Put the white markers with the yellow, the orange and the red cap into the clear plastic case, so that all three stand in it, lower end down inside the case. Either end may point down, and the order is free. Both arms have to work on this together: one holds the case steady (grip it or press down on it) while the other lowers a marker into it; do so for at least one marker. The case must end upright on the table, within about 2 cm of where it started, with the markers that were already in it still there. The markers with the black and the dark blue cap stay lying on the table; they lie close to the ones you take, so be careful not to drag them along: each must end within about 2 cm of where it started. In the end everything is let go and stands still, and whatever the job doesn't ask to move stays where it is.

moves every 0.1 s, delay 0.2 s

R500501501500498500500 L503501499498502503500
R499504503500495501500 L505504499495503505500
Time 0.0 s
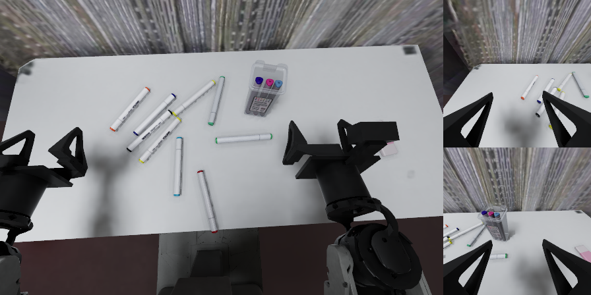C577 R546583283498535594600501502089e546574124 L423585278497536593600499504089e434573120

R500506507501488501500 L511506498490508512460
R501509510501484502500 L514507498486512517460
R504511513502479501500 L520505499484517521460
R503512515503475502500 L522505499482520523480
R504513516503474502500 L526508498480524524495e450505544
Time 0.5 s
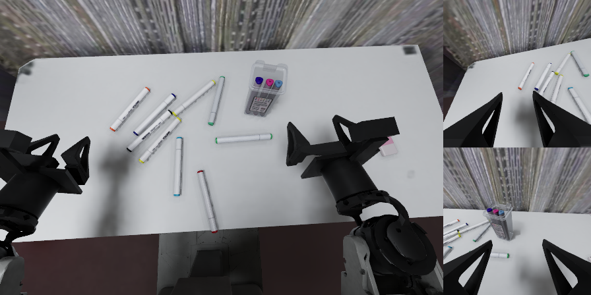C577 R545585285481534592598504519089e555574127 L430589276501552586598517489046e424573122

R507513518503474502500 L529509497478528526500e509516541
R507512518504475502500 L528506500479529524500e516517546
R508512518505476502500 L535510496476533524500e509516556
R506512517505476503500 L544515492471540524500e477510575
R505512517504476503500 L544516492469545526500e458504594
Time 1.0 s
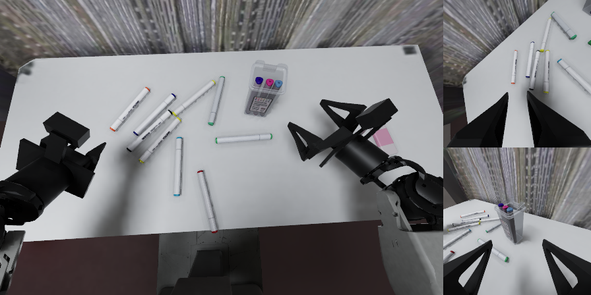C577 R545591292440526576579507561089e579573142 L440592275508572569579537452033e410576135

R506510519505477504500 L540515493469549527500e453499603
R506509520506478504500 L536515493469552526500e457495609
R504508518506481504500 L536515492469556523500e464491611
R504506514504486503500 L523512493475544520500e472490590
R504505515504487504500 L522512494474547518500e476486594
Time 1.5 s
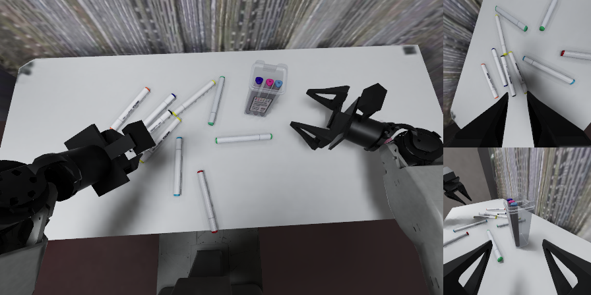C577 R545598298410514542543505590089e591572167 L460597272521590538537529412033e403578157

R502502510504489503500 L512508498480536515500e478485576
R501507512503489503500 L515508498480539511500e482482577
R499504511505487504500 L520508499480543506500e488480578
R500504512503491503500 L525509499479547501500e494479577
R499500510502495502500 L527509499478549497500e495474581
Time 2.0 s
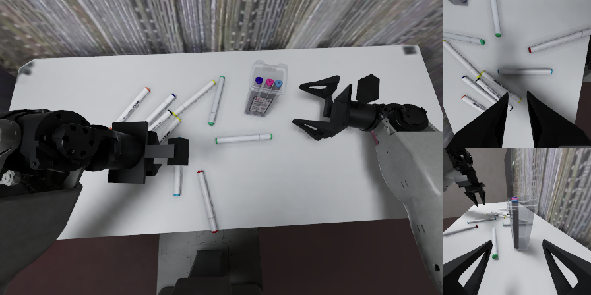C577 R546601302403507524524502597089e590571183 L468602269520598508494510401033e396575179

R499498504501498501500 L528509500477551492500e497470582
R500502500e509495502 L527509500476552488500e500466583
R499503498e511495500 L525510501476552484500e504464581
R503503498 L524510502475552480500e507461581
R506500501 L522511502476550476500e511460577
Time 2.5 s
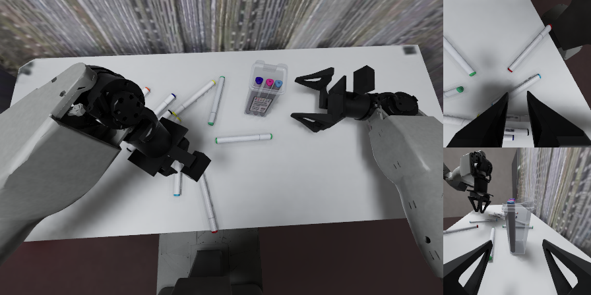C577 R544601305401503517517501599089e589570191 L479607265521594473443489419033e394568201

L520511503476548474500e515458576
L516511505479539476500e517464565
Re509495501 L515510506483531478500e518469554
Re510494501 L511507509489520484500e513473543
R504499500 L507503511495510491500e507478531
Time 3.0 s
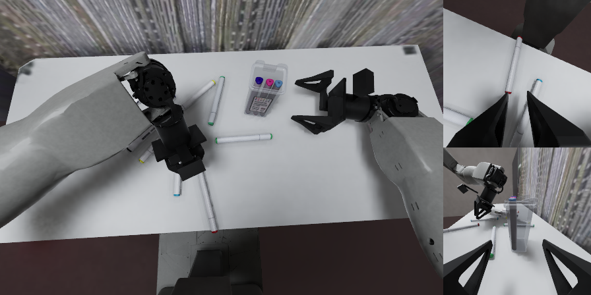C577 R544601304401504517517501599089e591569191 L484613261519577440409491460033e395559220

R503498502 L504497513500503497500
R498500500 L504493509
R497501499 L504495504
R499501499 L503497502
L503497502
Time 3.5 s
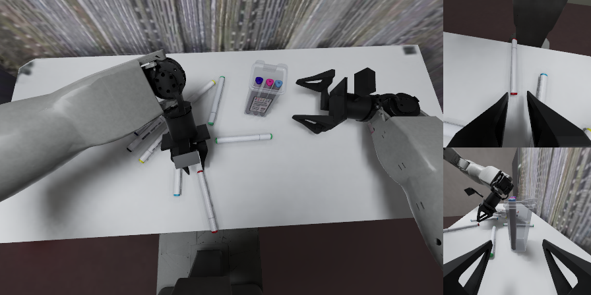C577 R545601304402504517517500599089e593568191 L486616263518571432403499474033e397552230

L504497502
L502498501
L502499501
hold
hold
hold
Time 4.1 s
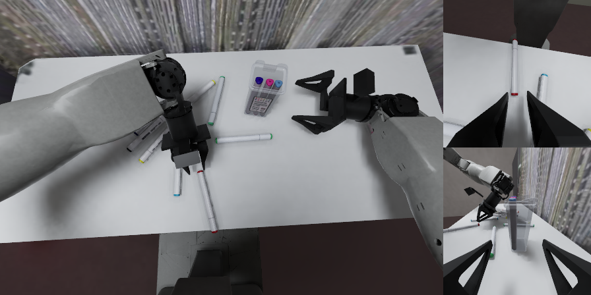C577 R545601304402504517517500599089e593568191 L487615263518571432403499474033e397552231

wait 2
L501502499
L503504498
L503504497e497488511
L503505497e495484515
L499504502
L500500507
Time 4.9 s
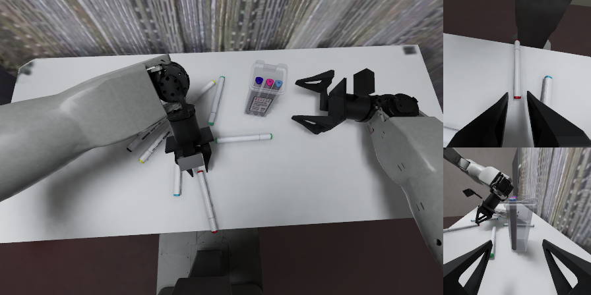C577 R545601304402504517517500599089e593568191 L489617261518570431403500474033e398550232

L500504501e497486512
L500507497e496484513
L498503501
L499500506
L499504502e499490508
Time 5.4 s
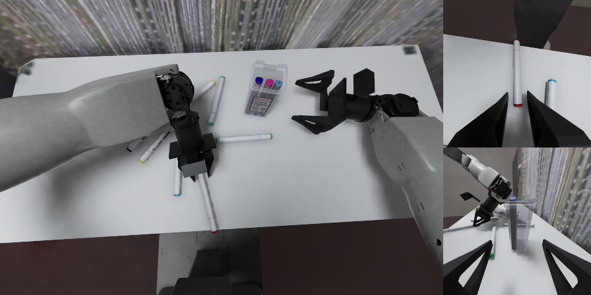C577 R545601304402504517517500599089e593568191 L489620259518570431403499475033e397545237

L499507498e499490508
L498504500
L501499504
L500500502
hold
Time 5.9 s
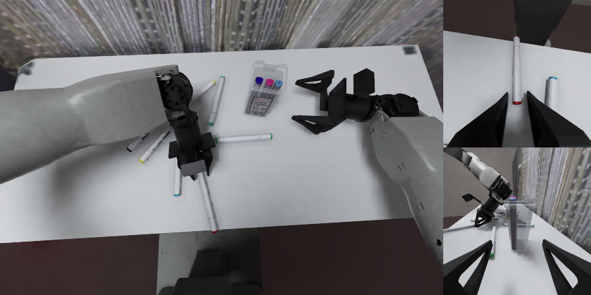C577 R545601304402504517517500599089e593568191 L489621260518570431403499474033e397542240

hold
L500501500500499500466
L500501500500500500466
L500501499500500500482
L499501500500500500486
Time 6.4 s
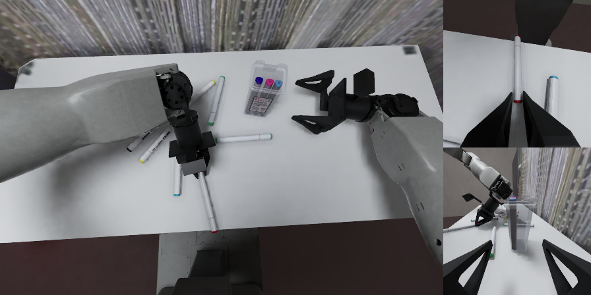C577 R545601304402504517517500599089e593568191 L489621260519570431403500474016e397542240

L499501500500500501486
L500500500500500500486
R495500501 L500497500
R491500502 L499494500
R481500503 L500483503502502496490
R474500505 L500473507505504492490
R467500504 L501460516510507483490
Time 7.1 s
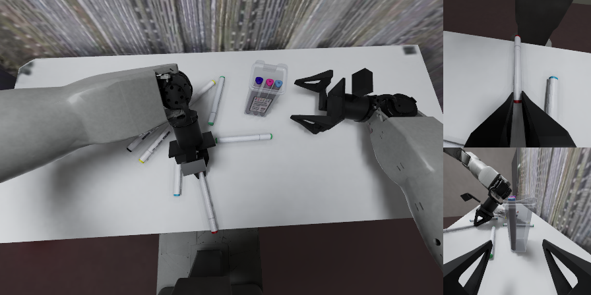C577 R544602305402504518518501598089e593568192 L489620260519570432403501474014e395541240

R466500505 L501452523514510477490
R472500504 L503447527517513474490e474479501
R477499504 L505446530519515473490e478484499
R485498503 L510444532521515474490
R490499502 L513464519515507485490
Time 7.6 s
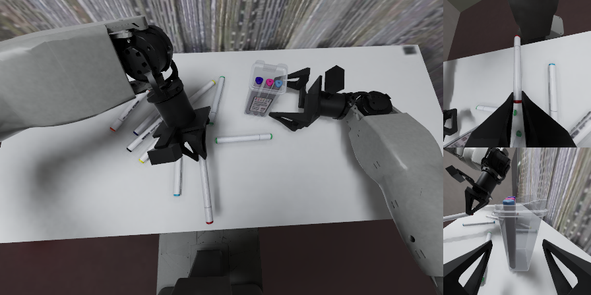C577 R531602307402504518518501598089e588570193 L491599270534576444408539496014e386534240

R494499501 L507463523517512483490e493368556
R496500500 L513450530520516478490e495363553
R496500499 L513438542528521474490e496359551
R496500499500499500460 L519419558539526468490e493383539
R497500499500499500460 L524402567547532462490e491403529
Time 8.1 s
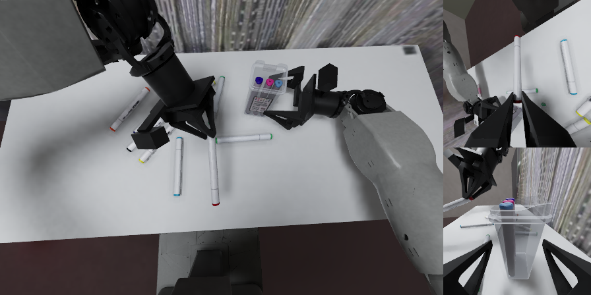C577 R529602308402504518518500598089e586571194 L497588277546578456419556515014e381522245

R497500499500499500470 L529395569554538462490e495419524
R498500500500500500491 L533393565559543463490e499432520
R498500500500500500492 L537399558561549466490e507440520
R498500499500500500492 L541403552563555470490e516447522
L543414544563561475490e525454524
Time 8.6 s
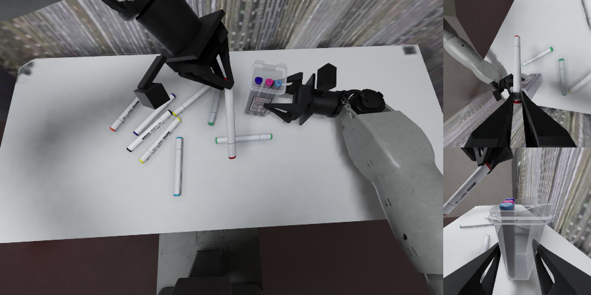C577 R528602308402504517517500598054e586571194 L505570296561577479438562548014e381505252

L546423537563565479490e534460525
L543438526560564484490e536469524
L538453517556562489490e536474522
L529467508547554494490e532480518
L522478502537545498490e526484514
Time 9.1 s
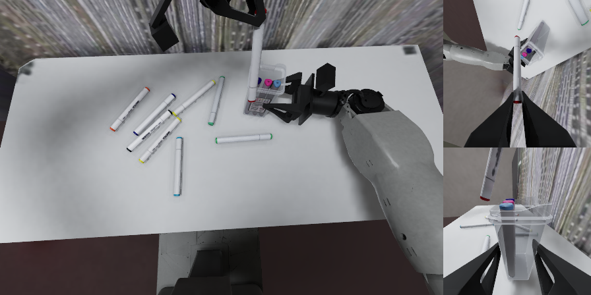C577 R528602308402504517517500599054e586571194 L515553310572569493474536589014e385497257

L514486499525532500490e519488510
L508492499513517501490e512493506
L505496499503504500490
L502498499
hold
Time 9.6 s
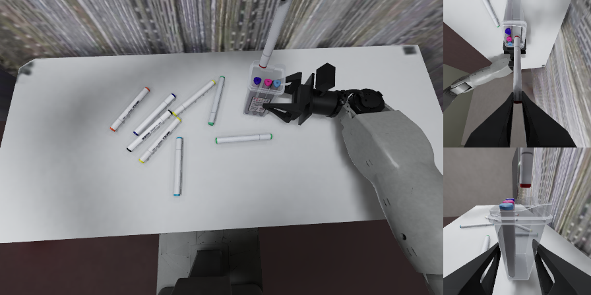C577 R527602308402504517517500599054e586571194 L522546311569571488518500598014e393492261

hold
L500503500
L499506501501500501490
L499510502
L500512502
L500512500
L500513497
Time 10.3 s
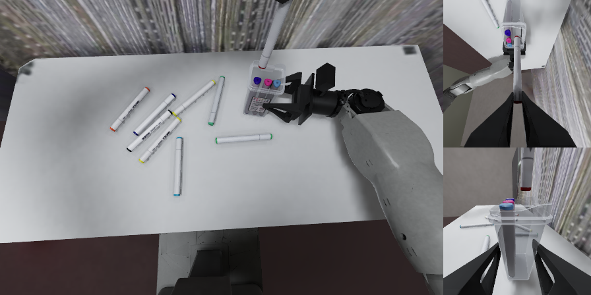C577 R527602308402504517517500599054e586571194 L522548312568572488517500598014e393492262

L501513495
L501512495
L501512496
L501512497
L501515499
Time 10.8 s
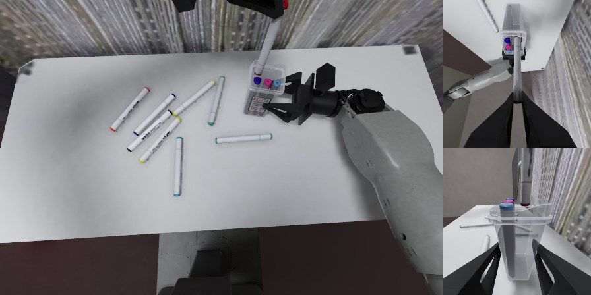C577 R527602308402504517517500599054e586571194 L521554312568572489516499599014e393495261

L501518499
L501526499
L501533498
L500536498
L500534498
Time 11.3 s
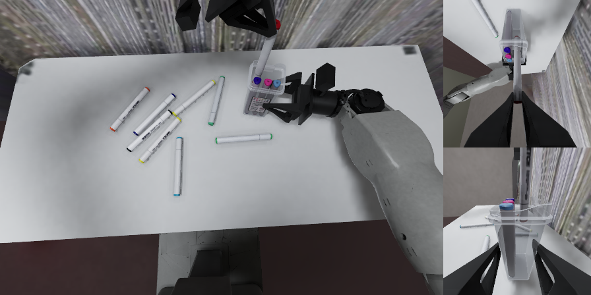C577 R527602308402504517517500599054e586571194 L521562311569572489517499599014e394499261

L501524498
L501519499
L501516499
L501514501
L501514499
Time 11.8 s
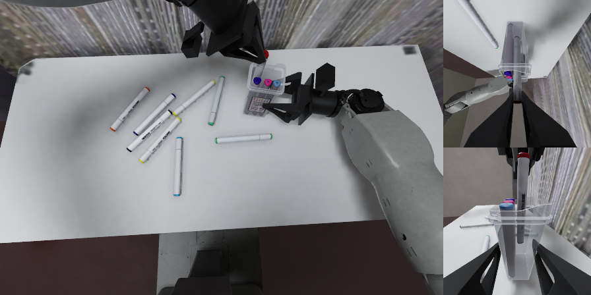C577 R527602308402504517517500599054e586571194 L520576311569572488517500599014e396505260

L501512499
L501509499
L501507500
L501507500
L501509499
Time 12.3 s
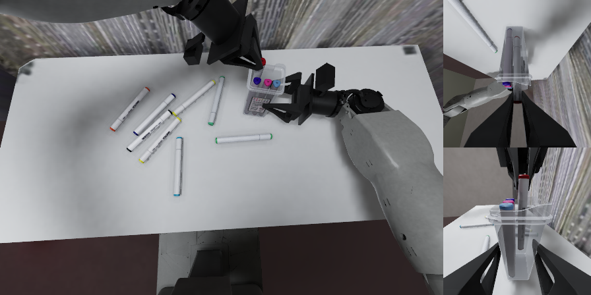C577 R527602308402504517517500599054e586571194 L520580311569572488517500599014e397508259

L500509499
L500506499
L501502499
hold
hold
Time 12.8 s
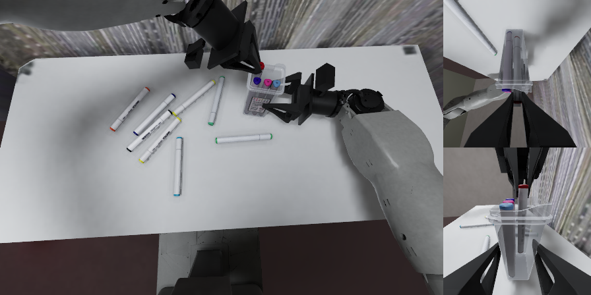C577 R527602308402504517517500599054e586571194 L520583311569572488517500599014e398509259

L501500500501500501514
L501500500500500501508
L500500500500500500506
hold
hold
hold
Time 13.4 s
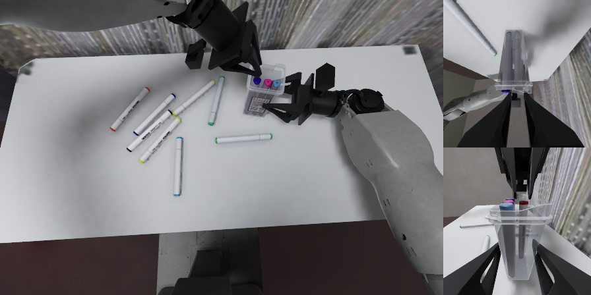C577 R527602308402504517517500599054e586571194 L521584311568572489517499599022e398509259

L498496500
L495492501
L490485502497495501500
L485480504494490502500
L481482504490482503512
L480487502486476504512
L478496494480470503507e473531476
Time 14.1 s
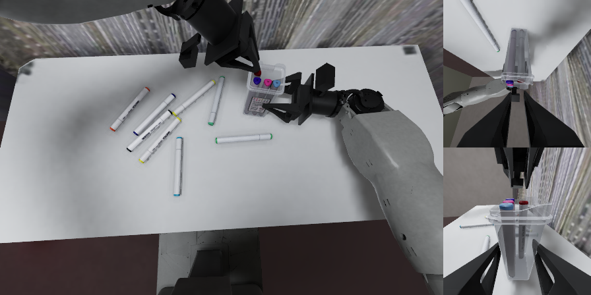C577 R527602308402504517517500599054e586571194 L518578311568573491507506600024e394509258

L476506487477466503500e473541470
L470515480473461503500e469544464
L463519473471460503500e466539461
L458520471471459502500e462531459
L455518471471456500500e460524457
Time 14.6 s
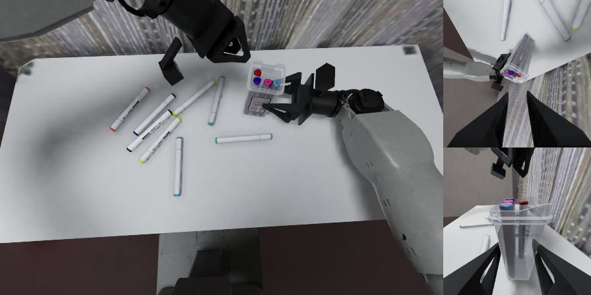C577 R527602308402504517517500599054e586571194 L510574310567574504457535583033e383518248

L451519468469453499500e456521453
L446523465467450498500e454519447
L441528460466449496500e453518442
L440532457467450496500e454516439
L441534457469453494500e457513438
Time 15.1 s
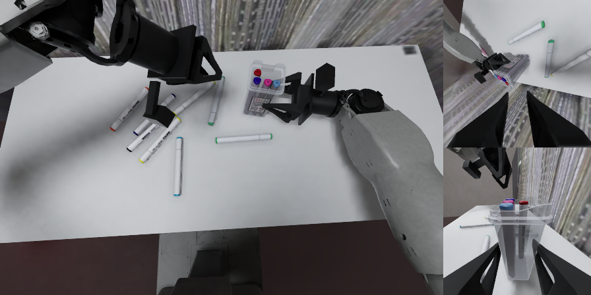C577 R527602308402504517517500599054e586571194 L496579301565574517425559530033e370527233

L445533461472455493500e462510440
L450530465474457492500e467507443
L465523474483471495500e478504461
L467523475484472494500e480502462
L479515484490482495500
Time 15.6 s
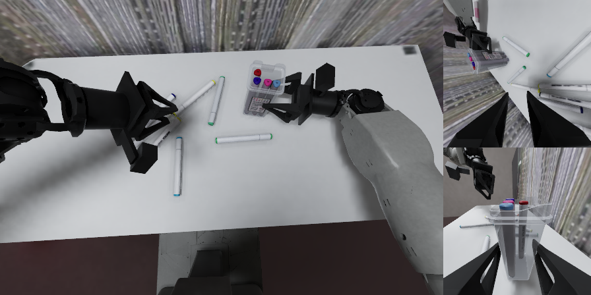C577 R527602308402504517517500599054e586571194 L475589287559575529440565454033e355531210

L480515483489481494500
L484510489492484495500
L481515484489481494500
L483514487491484496500
L481516486490481494500
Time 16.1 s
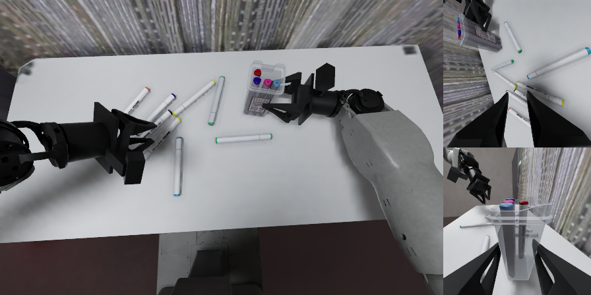C577 R527602308402504517517500599054e586571194 L465596279556575536473558423033e349532196

L486512490492484494500
L484516486490481493500
L486514488491483494500
L486516485489482492500
L488513489492484494500
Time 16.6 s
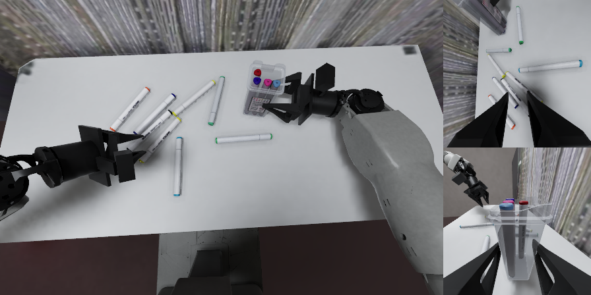C577 R527602308402504517517500599054e586571194 L458601275553574542504548412033e347533187

L487516489491481493500e501510476
L490514489491484493500e502510478
L491517489489479489500e504513475
L495517488491484492500
L497518487490483491500
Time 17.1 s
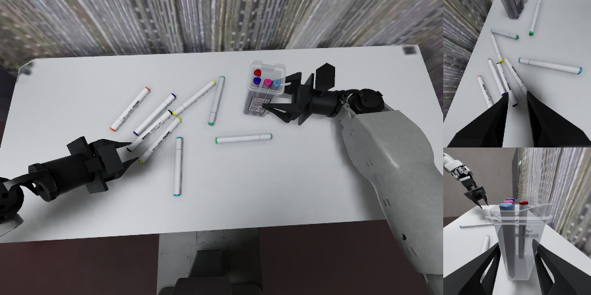C577 R527602308402504517517500599054e586571194 L451605273549572549538533413033e347535178

L497512493493485492500
L496514495492481490500
L498517494489477487500
L501515493491482489500
L504513492494489492500
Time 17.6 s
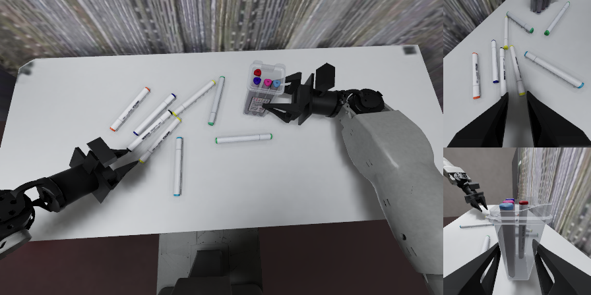C577 R527602308402504517517500599054e586571194 L449611271544571554568512428033e349540169

L502506496497495496500
hold
hold
hold
hold
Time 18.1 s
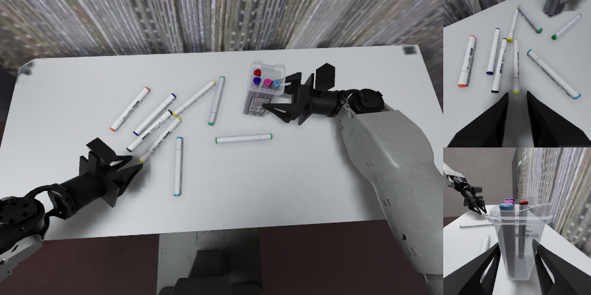C577 R527602308402504517517500599054e586571194 L450615269544571555579500438033e353545164

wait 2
L501502502
L502504504
L501504504
L504504504
L504506503
L503505502
L503505501
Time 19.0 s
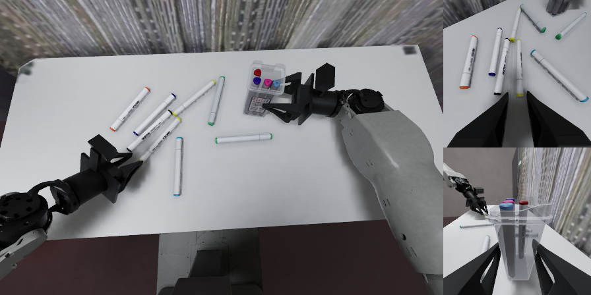C577 R527602308402504517517500599054e586571194 L449616271543571556579501439033e354546165

L503506501
L504505501
L504505501
L504506502
L502504502
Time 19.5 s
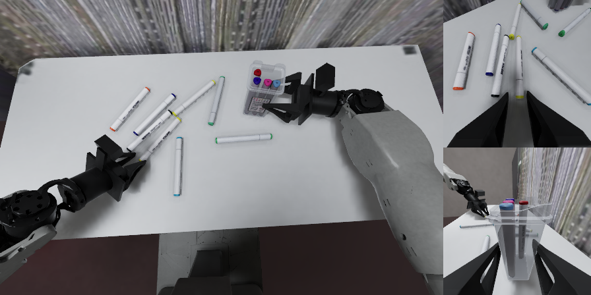C577 R527602308402504517517500599054e586571194 L450619272543571556579501439033e356548166

L503503501
L503503501
L503502501
L502501500
hold
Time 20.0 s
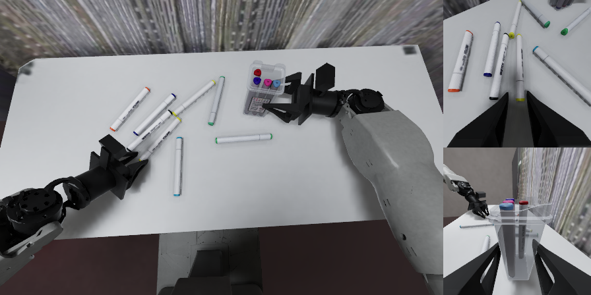C577 R527602308402504517517500599054e586571194 L451621272543571556579501439033e357549166

hold
L501500499500500500467
L501500500500500500467
L501500500500500500482
L501500500500500500484
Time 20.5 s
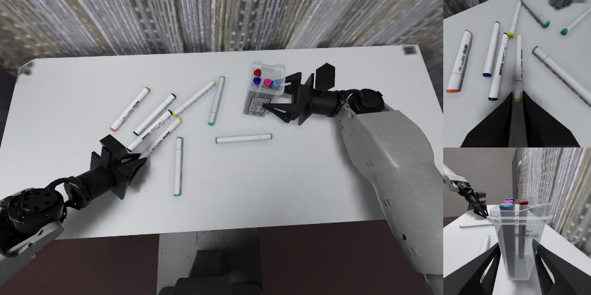C577 R527602308402504517517500599054e586571194 L451621272543571556579501439017e357549166

L501500500500500500484
L501500500500500500484
L500498500
L500496500
L500492500
L500488499
L501481500502504502490
L499478500503508505490
L501471504507517510490
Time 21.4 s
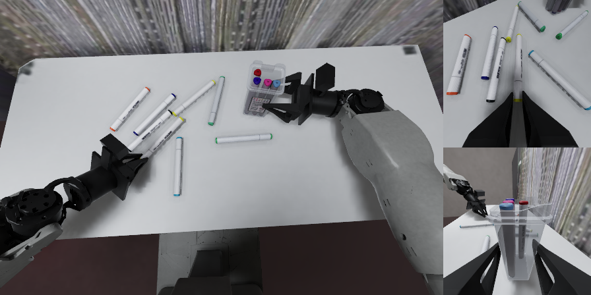C577 R527602308402504517517500599054e586571194 L453618272544571555578500438016e356549167

L503464506511525514490
L507457512515531517490
L509452517517534518490
L513454518517534517490e491477539
L513461514515530515490e495481533
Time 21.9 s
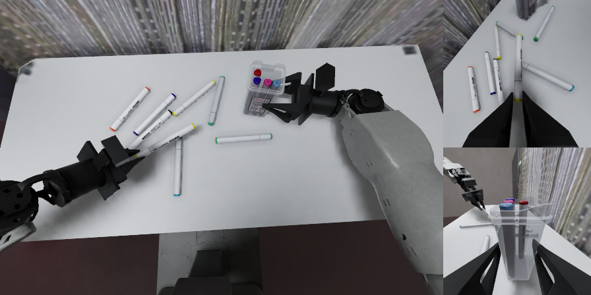C577 R527602308402504517517500599054e586571194 L456605272549573548550522416016e350540176

L514461516515529514490e497483533
L512467515513523511490e499486528
L515466517513524510490e502489530
L514472514510519507490
L517471516511519506490
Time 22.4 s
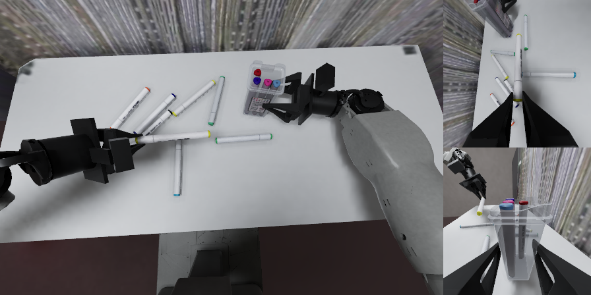C577 R527602308402504517517500599054e586571194 L462590277553576539498547411016e348533191

L516478511509517505490
L522474513511521506490
L517479512509516505490
L522472517512521506490
L517480511509517505490
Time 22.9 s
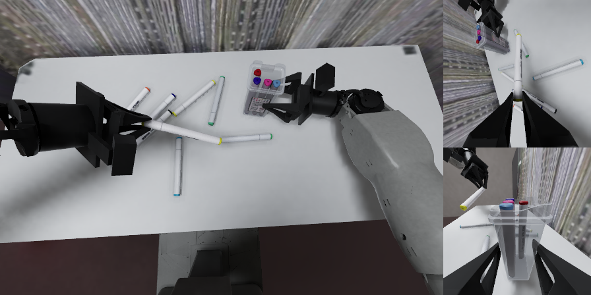C577 R527602308402504517517500599054e586571194 L469580282556576534468557424016e350530201

L524473517513522505490
L532468520516530507490
L539462525520535507490
L545458527522536505490
L544462525522536505490e536496544
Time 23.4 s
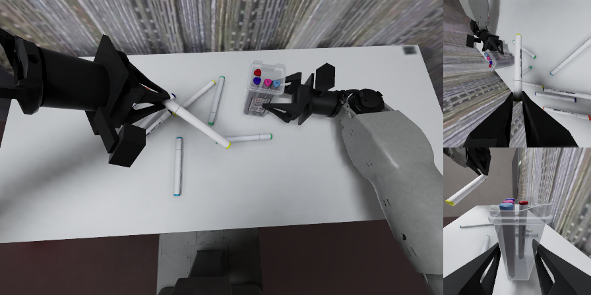C577 R527602308402504517517500599054e586571194 L480570289559577524434563460016e357528216

L543467523521536505490e538496541
L544472520520536503490
L543473520521536502490
L540475519521535501490
L538479516521535500490e529466537
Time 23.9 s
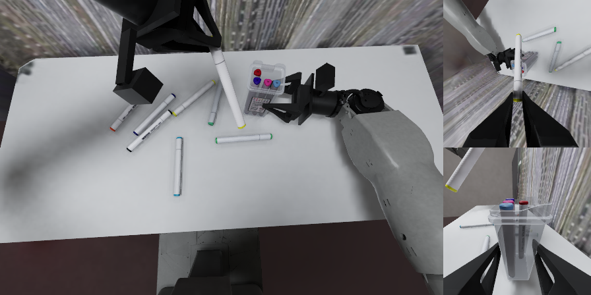C577 R527602308402504517517500599054e586571194 L501554301564576512426558535016e373525237

L536484514522536499490e523449538
L535484516526541499490e524434541
L533483520531546498490e527426542
L534484518535552497490e533425541
L532489511536555498490e535433536
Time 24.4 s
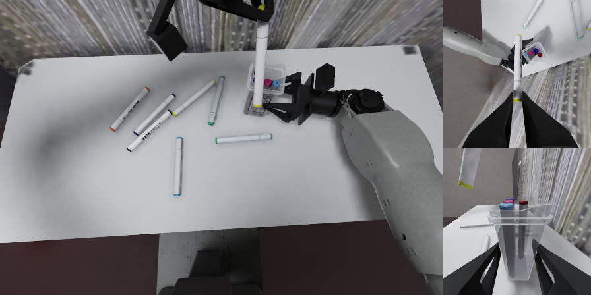C577 R527602308402504517517500599054e586571194 L516548306569572502453542578016e385515250

L529495505537557498490e537441532
L520498502531550500490e532452525
L510501501525539501490e525462518
L504499502515523502490e515476511
L503494504505506501490
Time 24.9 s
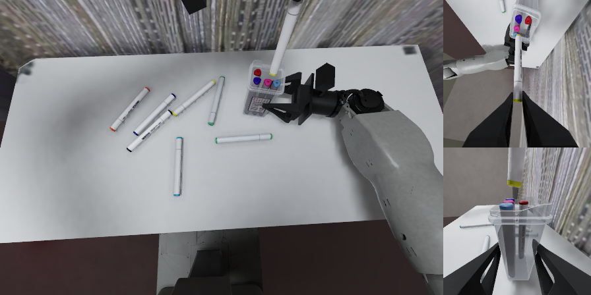C577 R527602308402504517517500599054e586571194 L526546310572569491505509600016e393499260

L503494500
hold
L498502500
hold
hold
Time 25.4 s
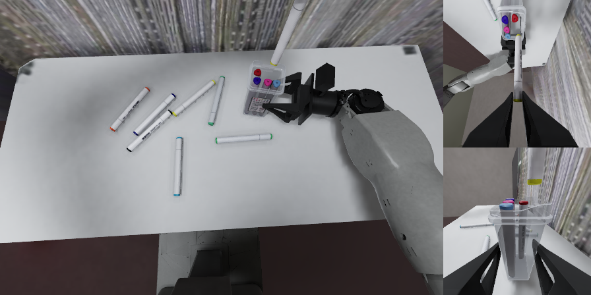C577 R527602308402504517517500599054e586571194 L528545311569571488518499598016e397493263

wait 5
L501502499
L501505499499500501490
L501510499
L501512499
L499512499
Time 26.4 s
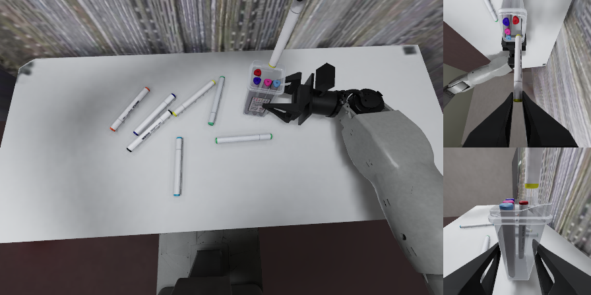C577 R527602308402504517517500599054e586571194 L527546311569571487518500598016e397494263

L499511498
L499510498
L499511498
L500512499
L501513499
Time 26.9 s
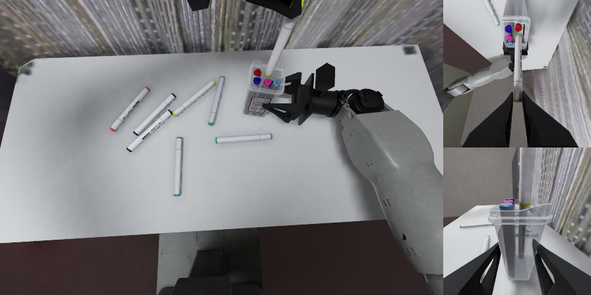C577 R527602308402504517517500599054e586571194 L526552310569572487518501598016e397496262

L501516500
L500520501
L500528502
L500534501
L501536499
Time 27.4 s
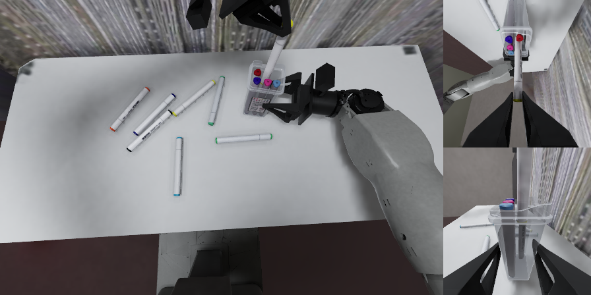C577 R527602308402504517517500599054e586571194 L525560310569571487518501598016e397500262

L501532499
L501522500
L502516501
L502514501
L502513502
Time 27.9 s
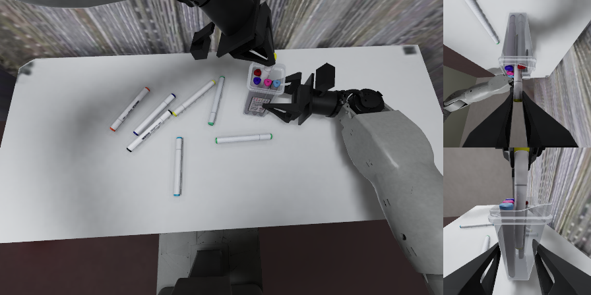C577 R527602308402504517517500599054e586571194 L524576309568572486518502598016e399507261

L502511501
L502510500
L500511500
L498514500
L498514499
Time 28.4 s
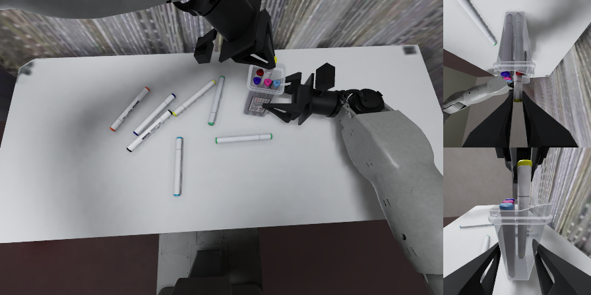C577 R527602308402504517517500599054e586571194 L526578310570570487518501598016e400509260

L501509500
L502505502
L503502502
L502500501
L502500501
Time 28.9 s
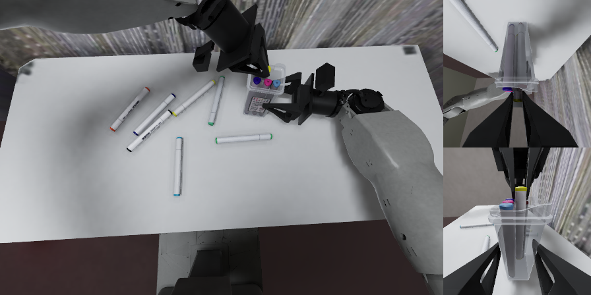C577 R527602308402504517517500599054e586571194 L524583309568572486518502598016e401511260

L502500501
L502499501
hold
hold
hold
hold
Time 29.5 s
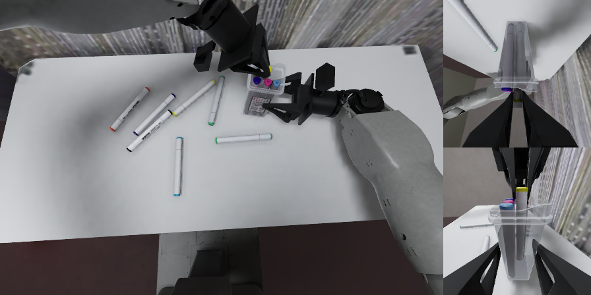C577 R527602308402504517517500599054e586571194 L525583309568572487518501598016e401511260

L500500501500500500514
L500500500500500500506
L500500500500500500505
hold
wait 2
L497496500
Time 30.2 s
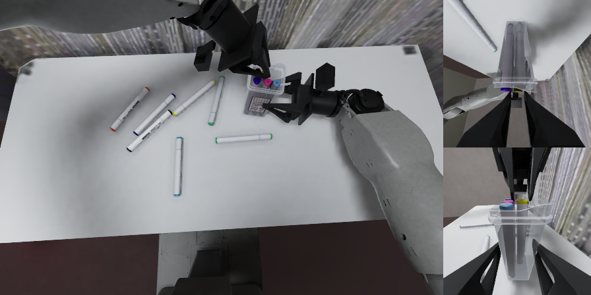C577 R527602308402504517517500599054e586571194 L525584309568572487518501598023e401511260

L495492501
L490485502497495501500
L485480505494490502500
L479482506488481503511
L476487504484474505511
L471497498480468505507e469528476
L469505491477465505500e469536471
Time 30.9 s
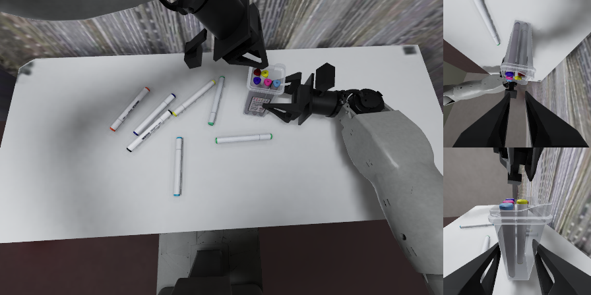C577 R527602308402504517517500599054e586571194 L521575311568573492497513599029e395510258

L462515486474461504500e465539465
L455518482472461503500e462532463
L448518483473459501500e458524460
L443516484472456500500e454517458
L435518482470453499500e450513453
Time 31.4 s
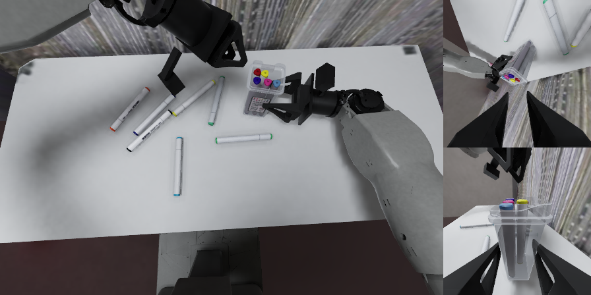C577 R527602308402504517517500599054e586571194 L508576309566575505446542573033e382521246

L429521481469450498500e448511448
L422526478468448497500e446510442
L420530476468448495500e448508439
L423531476470451494500e453505440
L428531478474454493500e459502443
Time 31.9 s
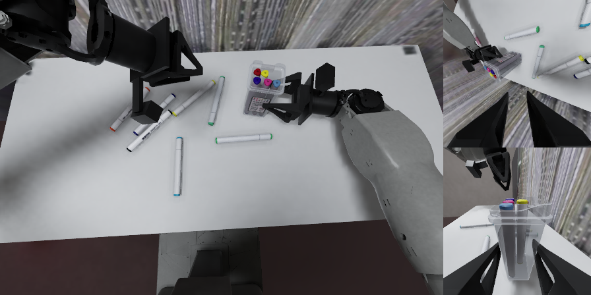C577 R527602308402504517517500599054e586571194 L486580304563575520423563507033e366526228

L435530480477458492500e466500447
L441529482479461491500
L447528484481462489500
L450527485482463489500
L456527486483466489500
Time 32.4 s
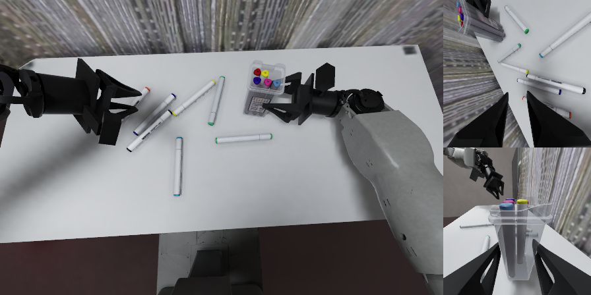C577 R527602308402504517517500599054e586571194 L455592296555576535460560431033e349527204

L472519490490479493500
L475518491490479493500
L482511496493484494500
L481516494491480491500e498507480
L485514495493484493500e499507483
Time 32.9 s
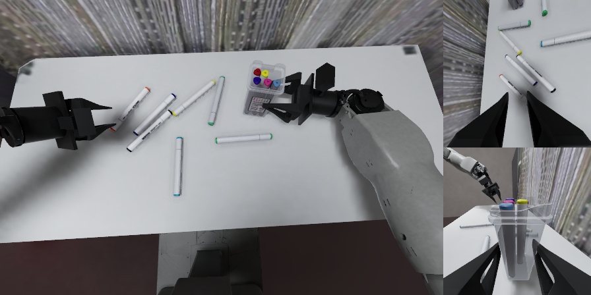C577 R527602308402504517517500599054e586571194 L439600292550575544510545411033e344526190

L479520493490476490500e499509479
L484518492491482493500
L486523490489478489500
L486520498489472485500
L488518497491479489500
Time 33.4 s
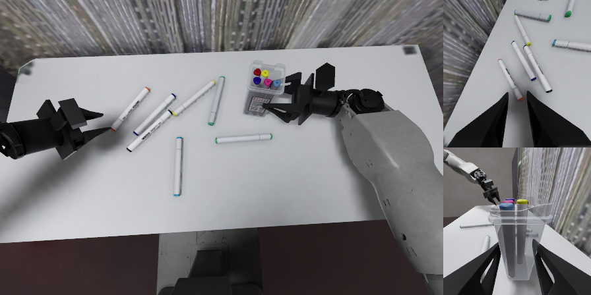C577 R527602308402504517517500599054e586571194 L432606290546573551549527417033e344530182

L495520492492483491500
L498517497492478488500
L499513499493482489500
L502513496495490493500
L500507497498496497500e505509493
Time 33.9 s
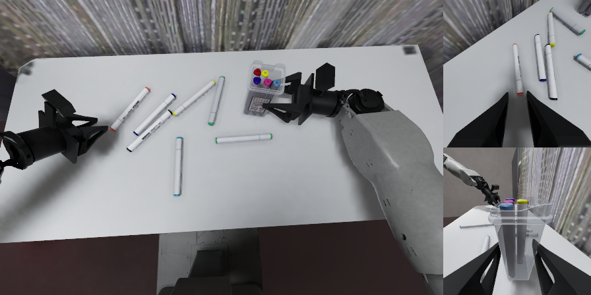C577 R527602308402504517517500599054e586571194 L428612292540571558579506439033e346535177

L499502500
hold
L501502498
L500502499
L500502499
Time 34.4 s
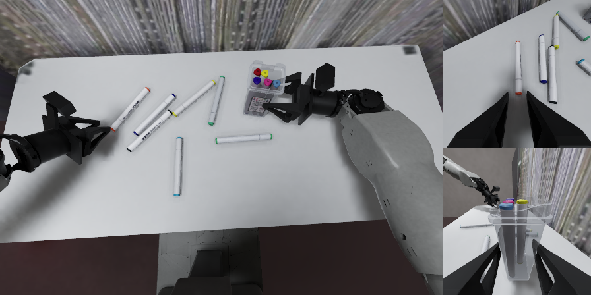C577 R527602308402504517517500599054e586571194 L428614291539570559583501444033e348538175

hold
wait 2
L501503501
L502505502
L503505502
L503504503
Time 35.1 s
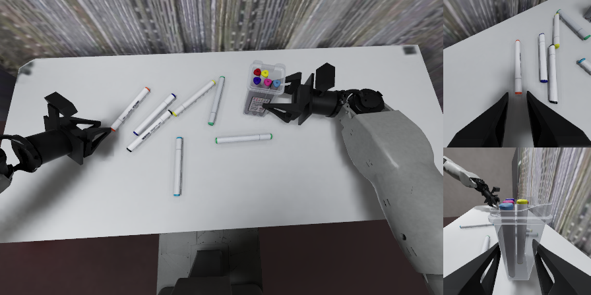C577 R527602308402504517517500599054e586571194 L428615291539571559583501444033e349539175

L502503505
L502502505
L502503505
L502504504
L501503504
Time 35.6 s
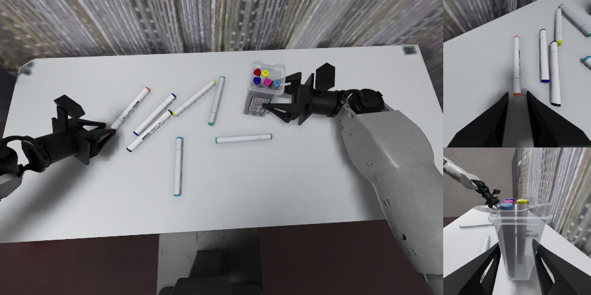C577 R527602308402504517517500599054e586571194 L429618291539571558583500444033e350541175

L502503504
L502504505
L501502505
L502501504
L501501504
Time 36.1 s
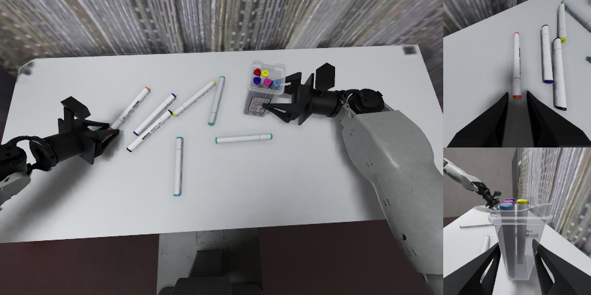C577 R527602308402504517517500599054e586571194 L429621292539571558583500444033e352543176

L501500503
hold
hold
hold
L501500502
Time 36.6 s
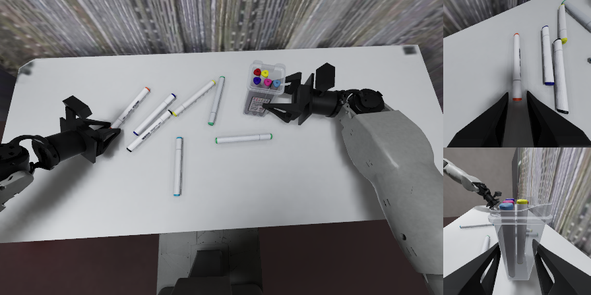C577 R527602308402504517517500599054e586571194 L430622293539571559583500444033e353543177

L501500503
L501500503500500500467
L501500502500500500467
L501500500500500500481
L501500499500500500484
L500500499500500500484
L500500499500500500484
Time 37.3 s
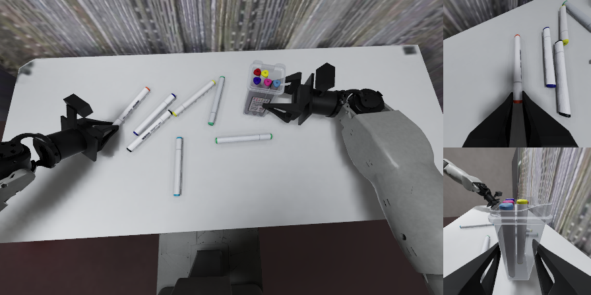C577 R527602308402504517517500599054e586571194 L430622294539571559583501444016e353543177

L500496500
L500493500
L500483500501505503490
L501474501503510506490
L501461505508519511490
L502455509512525515490
L507452511513528516490
L506466511509518511490
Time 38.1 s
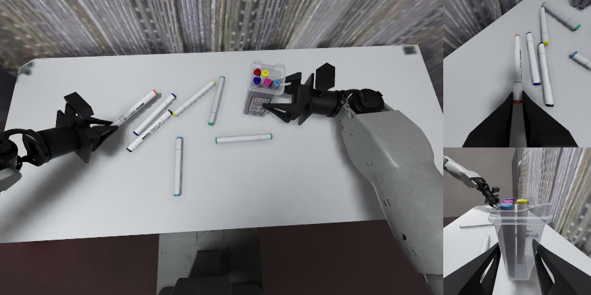C577 R527602308402504517517500599054e586571194 L434613292543573553569512428016e349538180

L509467510510519510490
L508477505507516508490
L515471506509520509490
L512473509509516507490
L517466511511520509490
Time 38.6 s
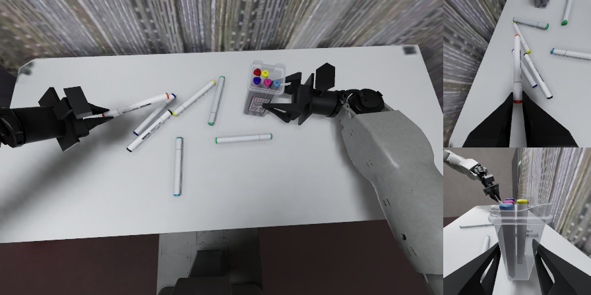C577 R527602308402504517517500599054e586571194 L439600293547575546533534412016e345530188

L513475506508516507490e502497511
L523469509511522508490e505498518
L518478506508516506490
L529472506510522508490
L521475506509517505490
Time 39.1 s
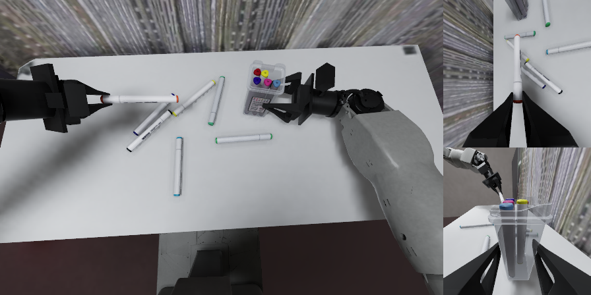C577 R527602308402504517517500599054e586571194 L445588296549576541498549413016e346527195

L531466511513524506490
L541462510516533509490
L551457513519537510490
L558452515521537508490
L558456514521537507490
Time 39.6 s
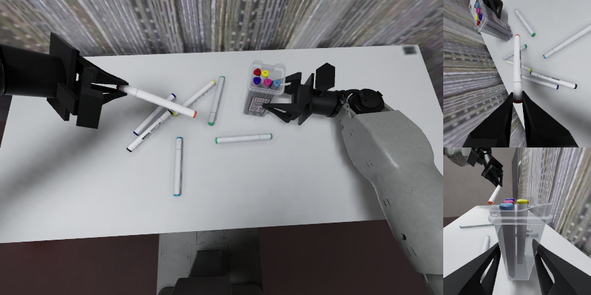C577 R527602308402504517517500599054e586571194 L460577298554578531453559434016e351526208

L556461512520537507490e536502544
L555465511520537506490e539503542
L558467509520538504490
L558470509521538502490
L555471510522537502490
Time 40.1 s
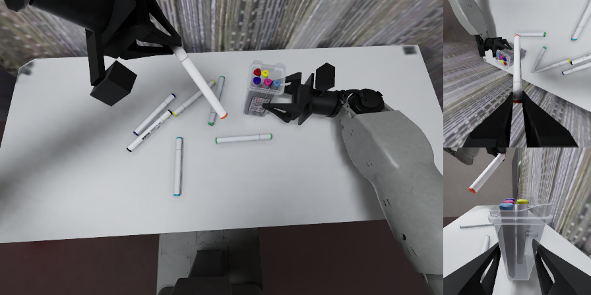C577 R527602308402504517517500599054e586571194 L490558304561577517421560511016e368526231

L551476508521536501490
L550479506521537500490e532463540
L546484504522538499490e525443542
L544483506527543499490e526428544
L542480512533548498490e530421544
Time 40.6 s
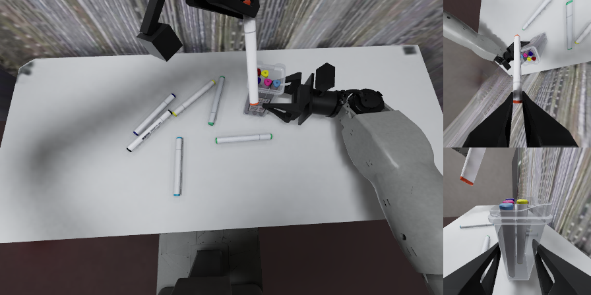C577 R527602308402504517517500599054e586571194 L512550306567574505441549565016e384522247

L544482509536554497490e537423542
L541488502536556497490e539434537
L535495497536557498490e540444531
L524498496530549500490e533456524
L513500498524538501490e526466517
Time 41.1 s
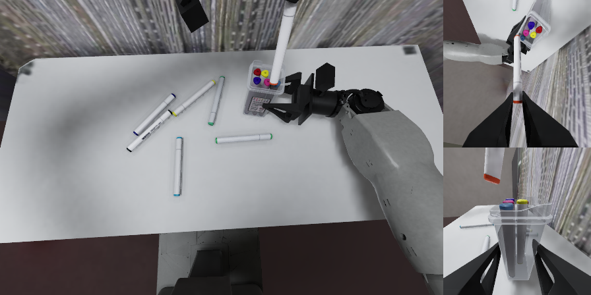C577 R527602308402504517517500599054e586571194 L526546310573569499479525595016e391505258

L506498501514521501490e515479509
L503494503504505500490
L501495501
L498499501
L498499500
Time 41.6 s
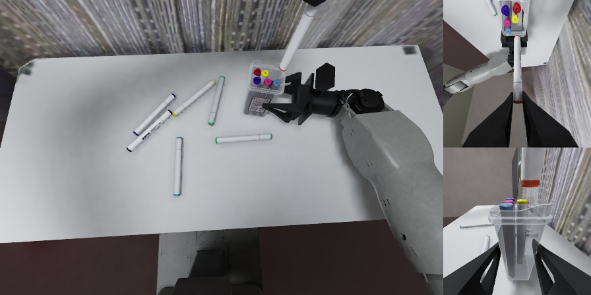C577 R527602308402504517517500599054e586571194 L532546309569571487518500598016e400494264

hold
L498500501
hold
hold
hold
L500502501
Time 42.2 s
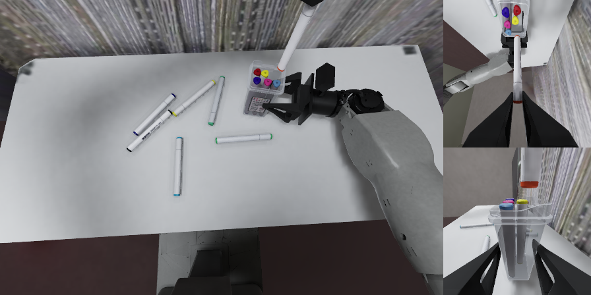C577 R527602308402504517517500599054e586571194 L531546310569571487518500598016e399494264

L500505502501500501490
L501508502
L501511502
L499512500
L498512497
L497512497
L498512497
L499513498
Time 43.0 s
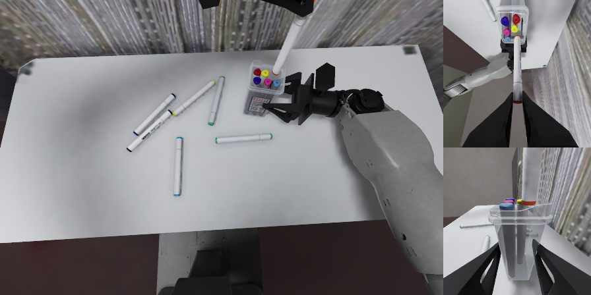C577 R527602308402504517517500599054e586571194 L530551310569572488518500598016e399496263

L499514499
L500517500
L501519500
L501527500
L501533499
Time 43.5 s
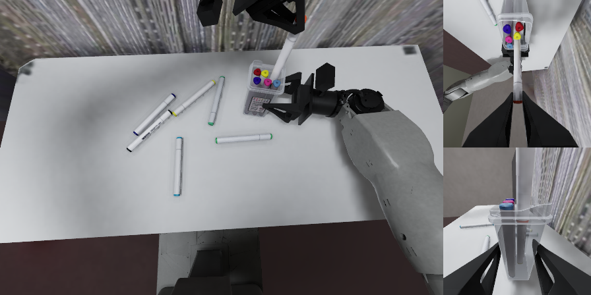C577 R527602308402504517517500599054e586571194 L529557309569572488518500598016e399499263

L502537498
L503533498
L503524499
L503519499
L503516500
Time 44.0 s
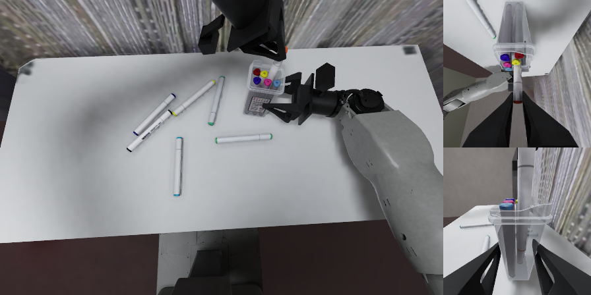C577 R527602308402504517517500599054e586571194 L528573309568572488518500598016e401506262

L502514500
L502512499
L502511499
L502509499
L500512499
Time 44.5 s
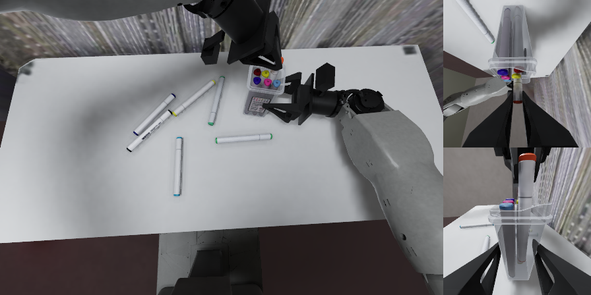C577 R527602308402504517517500599054e586571194 L529578310570571488518499598016e403509261

L499514498
L498516498
L500512498
L502504500
L503501500
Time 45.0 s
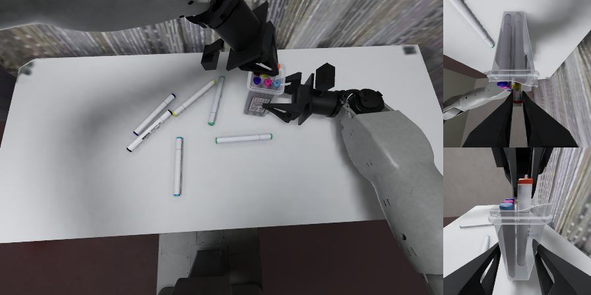C577 R527602308402504517517500599054e586571194 L528583309569572488518500598016e403510261

L502500500
hold
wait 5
L500500500500500501514
L500500500500500501506
hold
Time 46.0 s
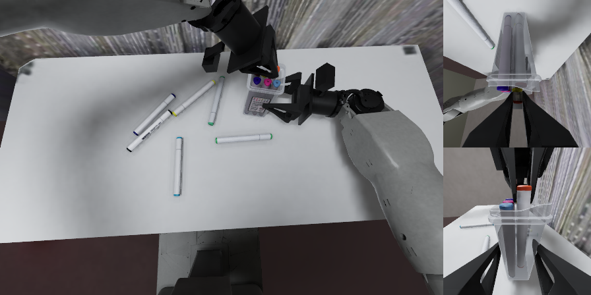C577 R527602308402504517517500599054e586571194 L529584309569572488518500598017e404511261

hold
hold
hold
R500500500500500500527 L498497500
R500500500500500500527 L496494501
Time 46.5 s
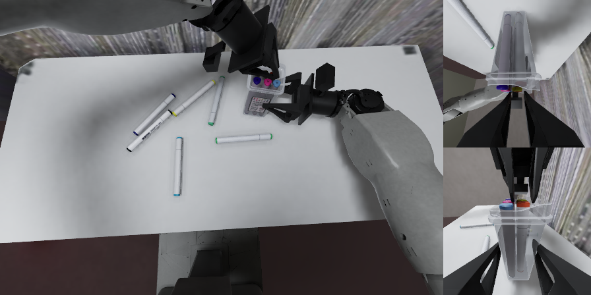C577 R527602308402504517517500599054e586571194 L529583309568572488518500598023e404511261

R505500499500500500518 L491486503
R509500498 L487478504
R520500496 L479470510501499500517
R530501493 L476465514501499500517
R538502493 L476467514500499500510
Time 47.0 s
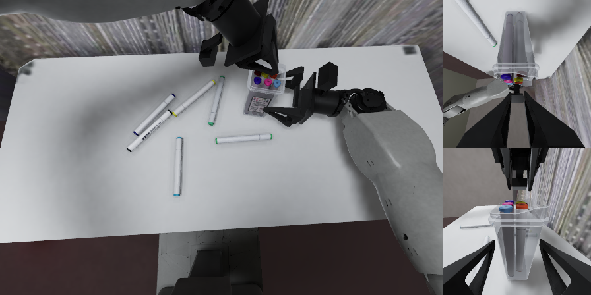C577 R529601308402503517517500598079e587570194 L527578309568572487519500598026e401508261

R539503493 L480471513
R528503494 L487481508
R517502495 L492489504
R508502497 L496495501
R503503498 L498499498
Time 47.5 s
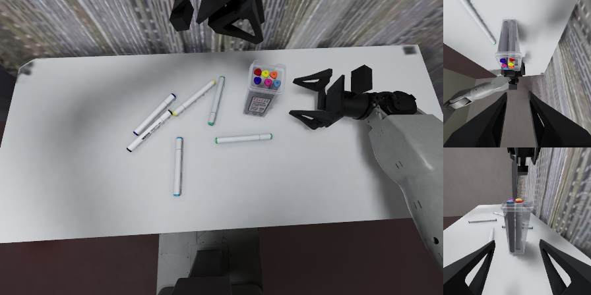C577 R544600306402504518518499598079e592568192 L517564315568573489517499598038e394500260

R501503499 L500500498
R500502499
hold
R501502499
hold
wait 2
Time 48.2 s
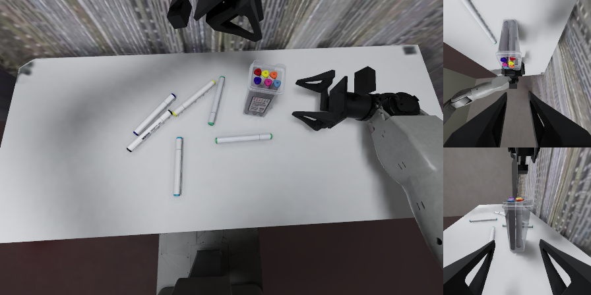C577 R545601305402504518518500598079e593568192 L517564315568572489518499598038e393499260

hold
hold
hold
hold
hold
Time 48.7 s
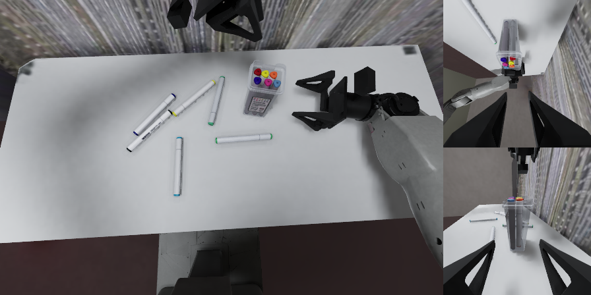C577 R545601305402504518518500598079e593568192 L517564315568572489518499598038e393499260

hold
hold
hold
hold
hold
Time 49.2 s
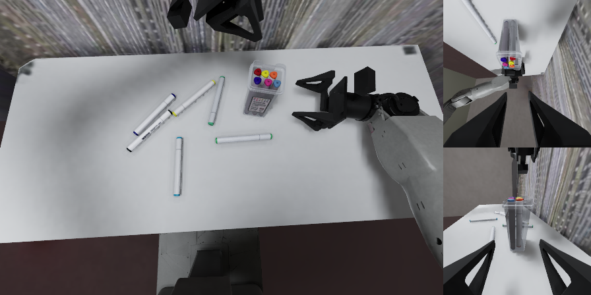C577 R545601305402504518518500598079e593568192 L517564315568572489518499598038e393499260

done
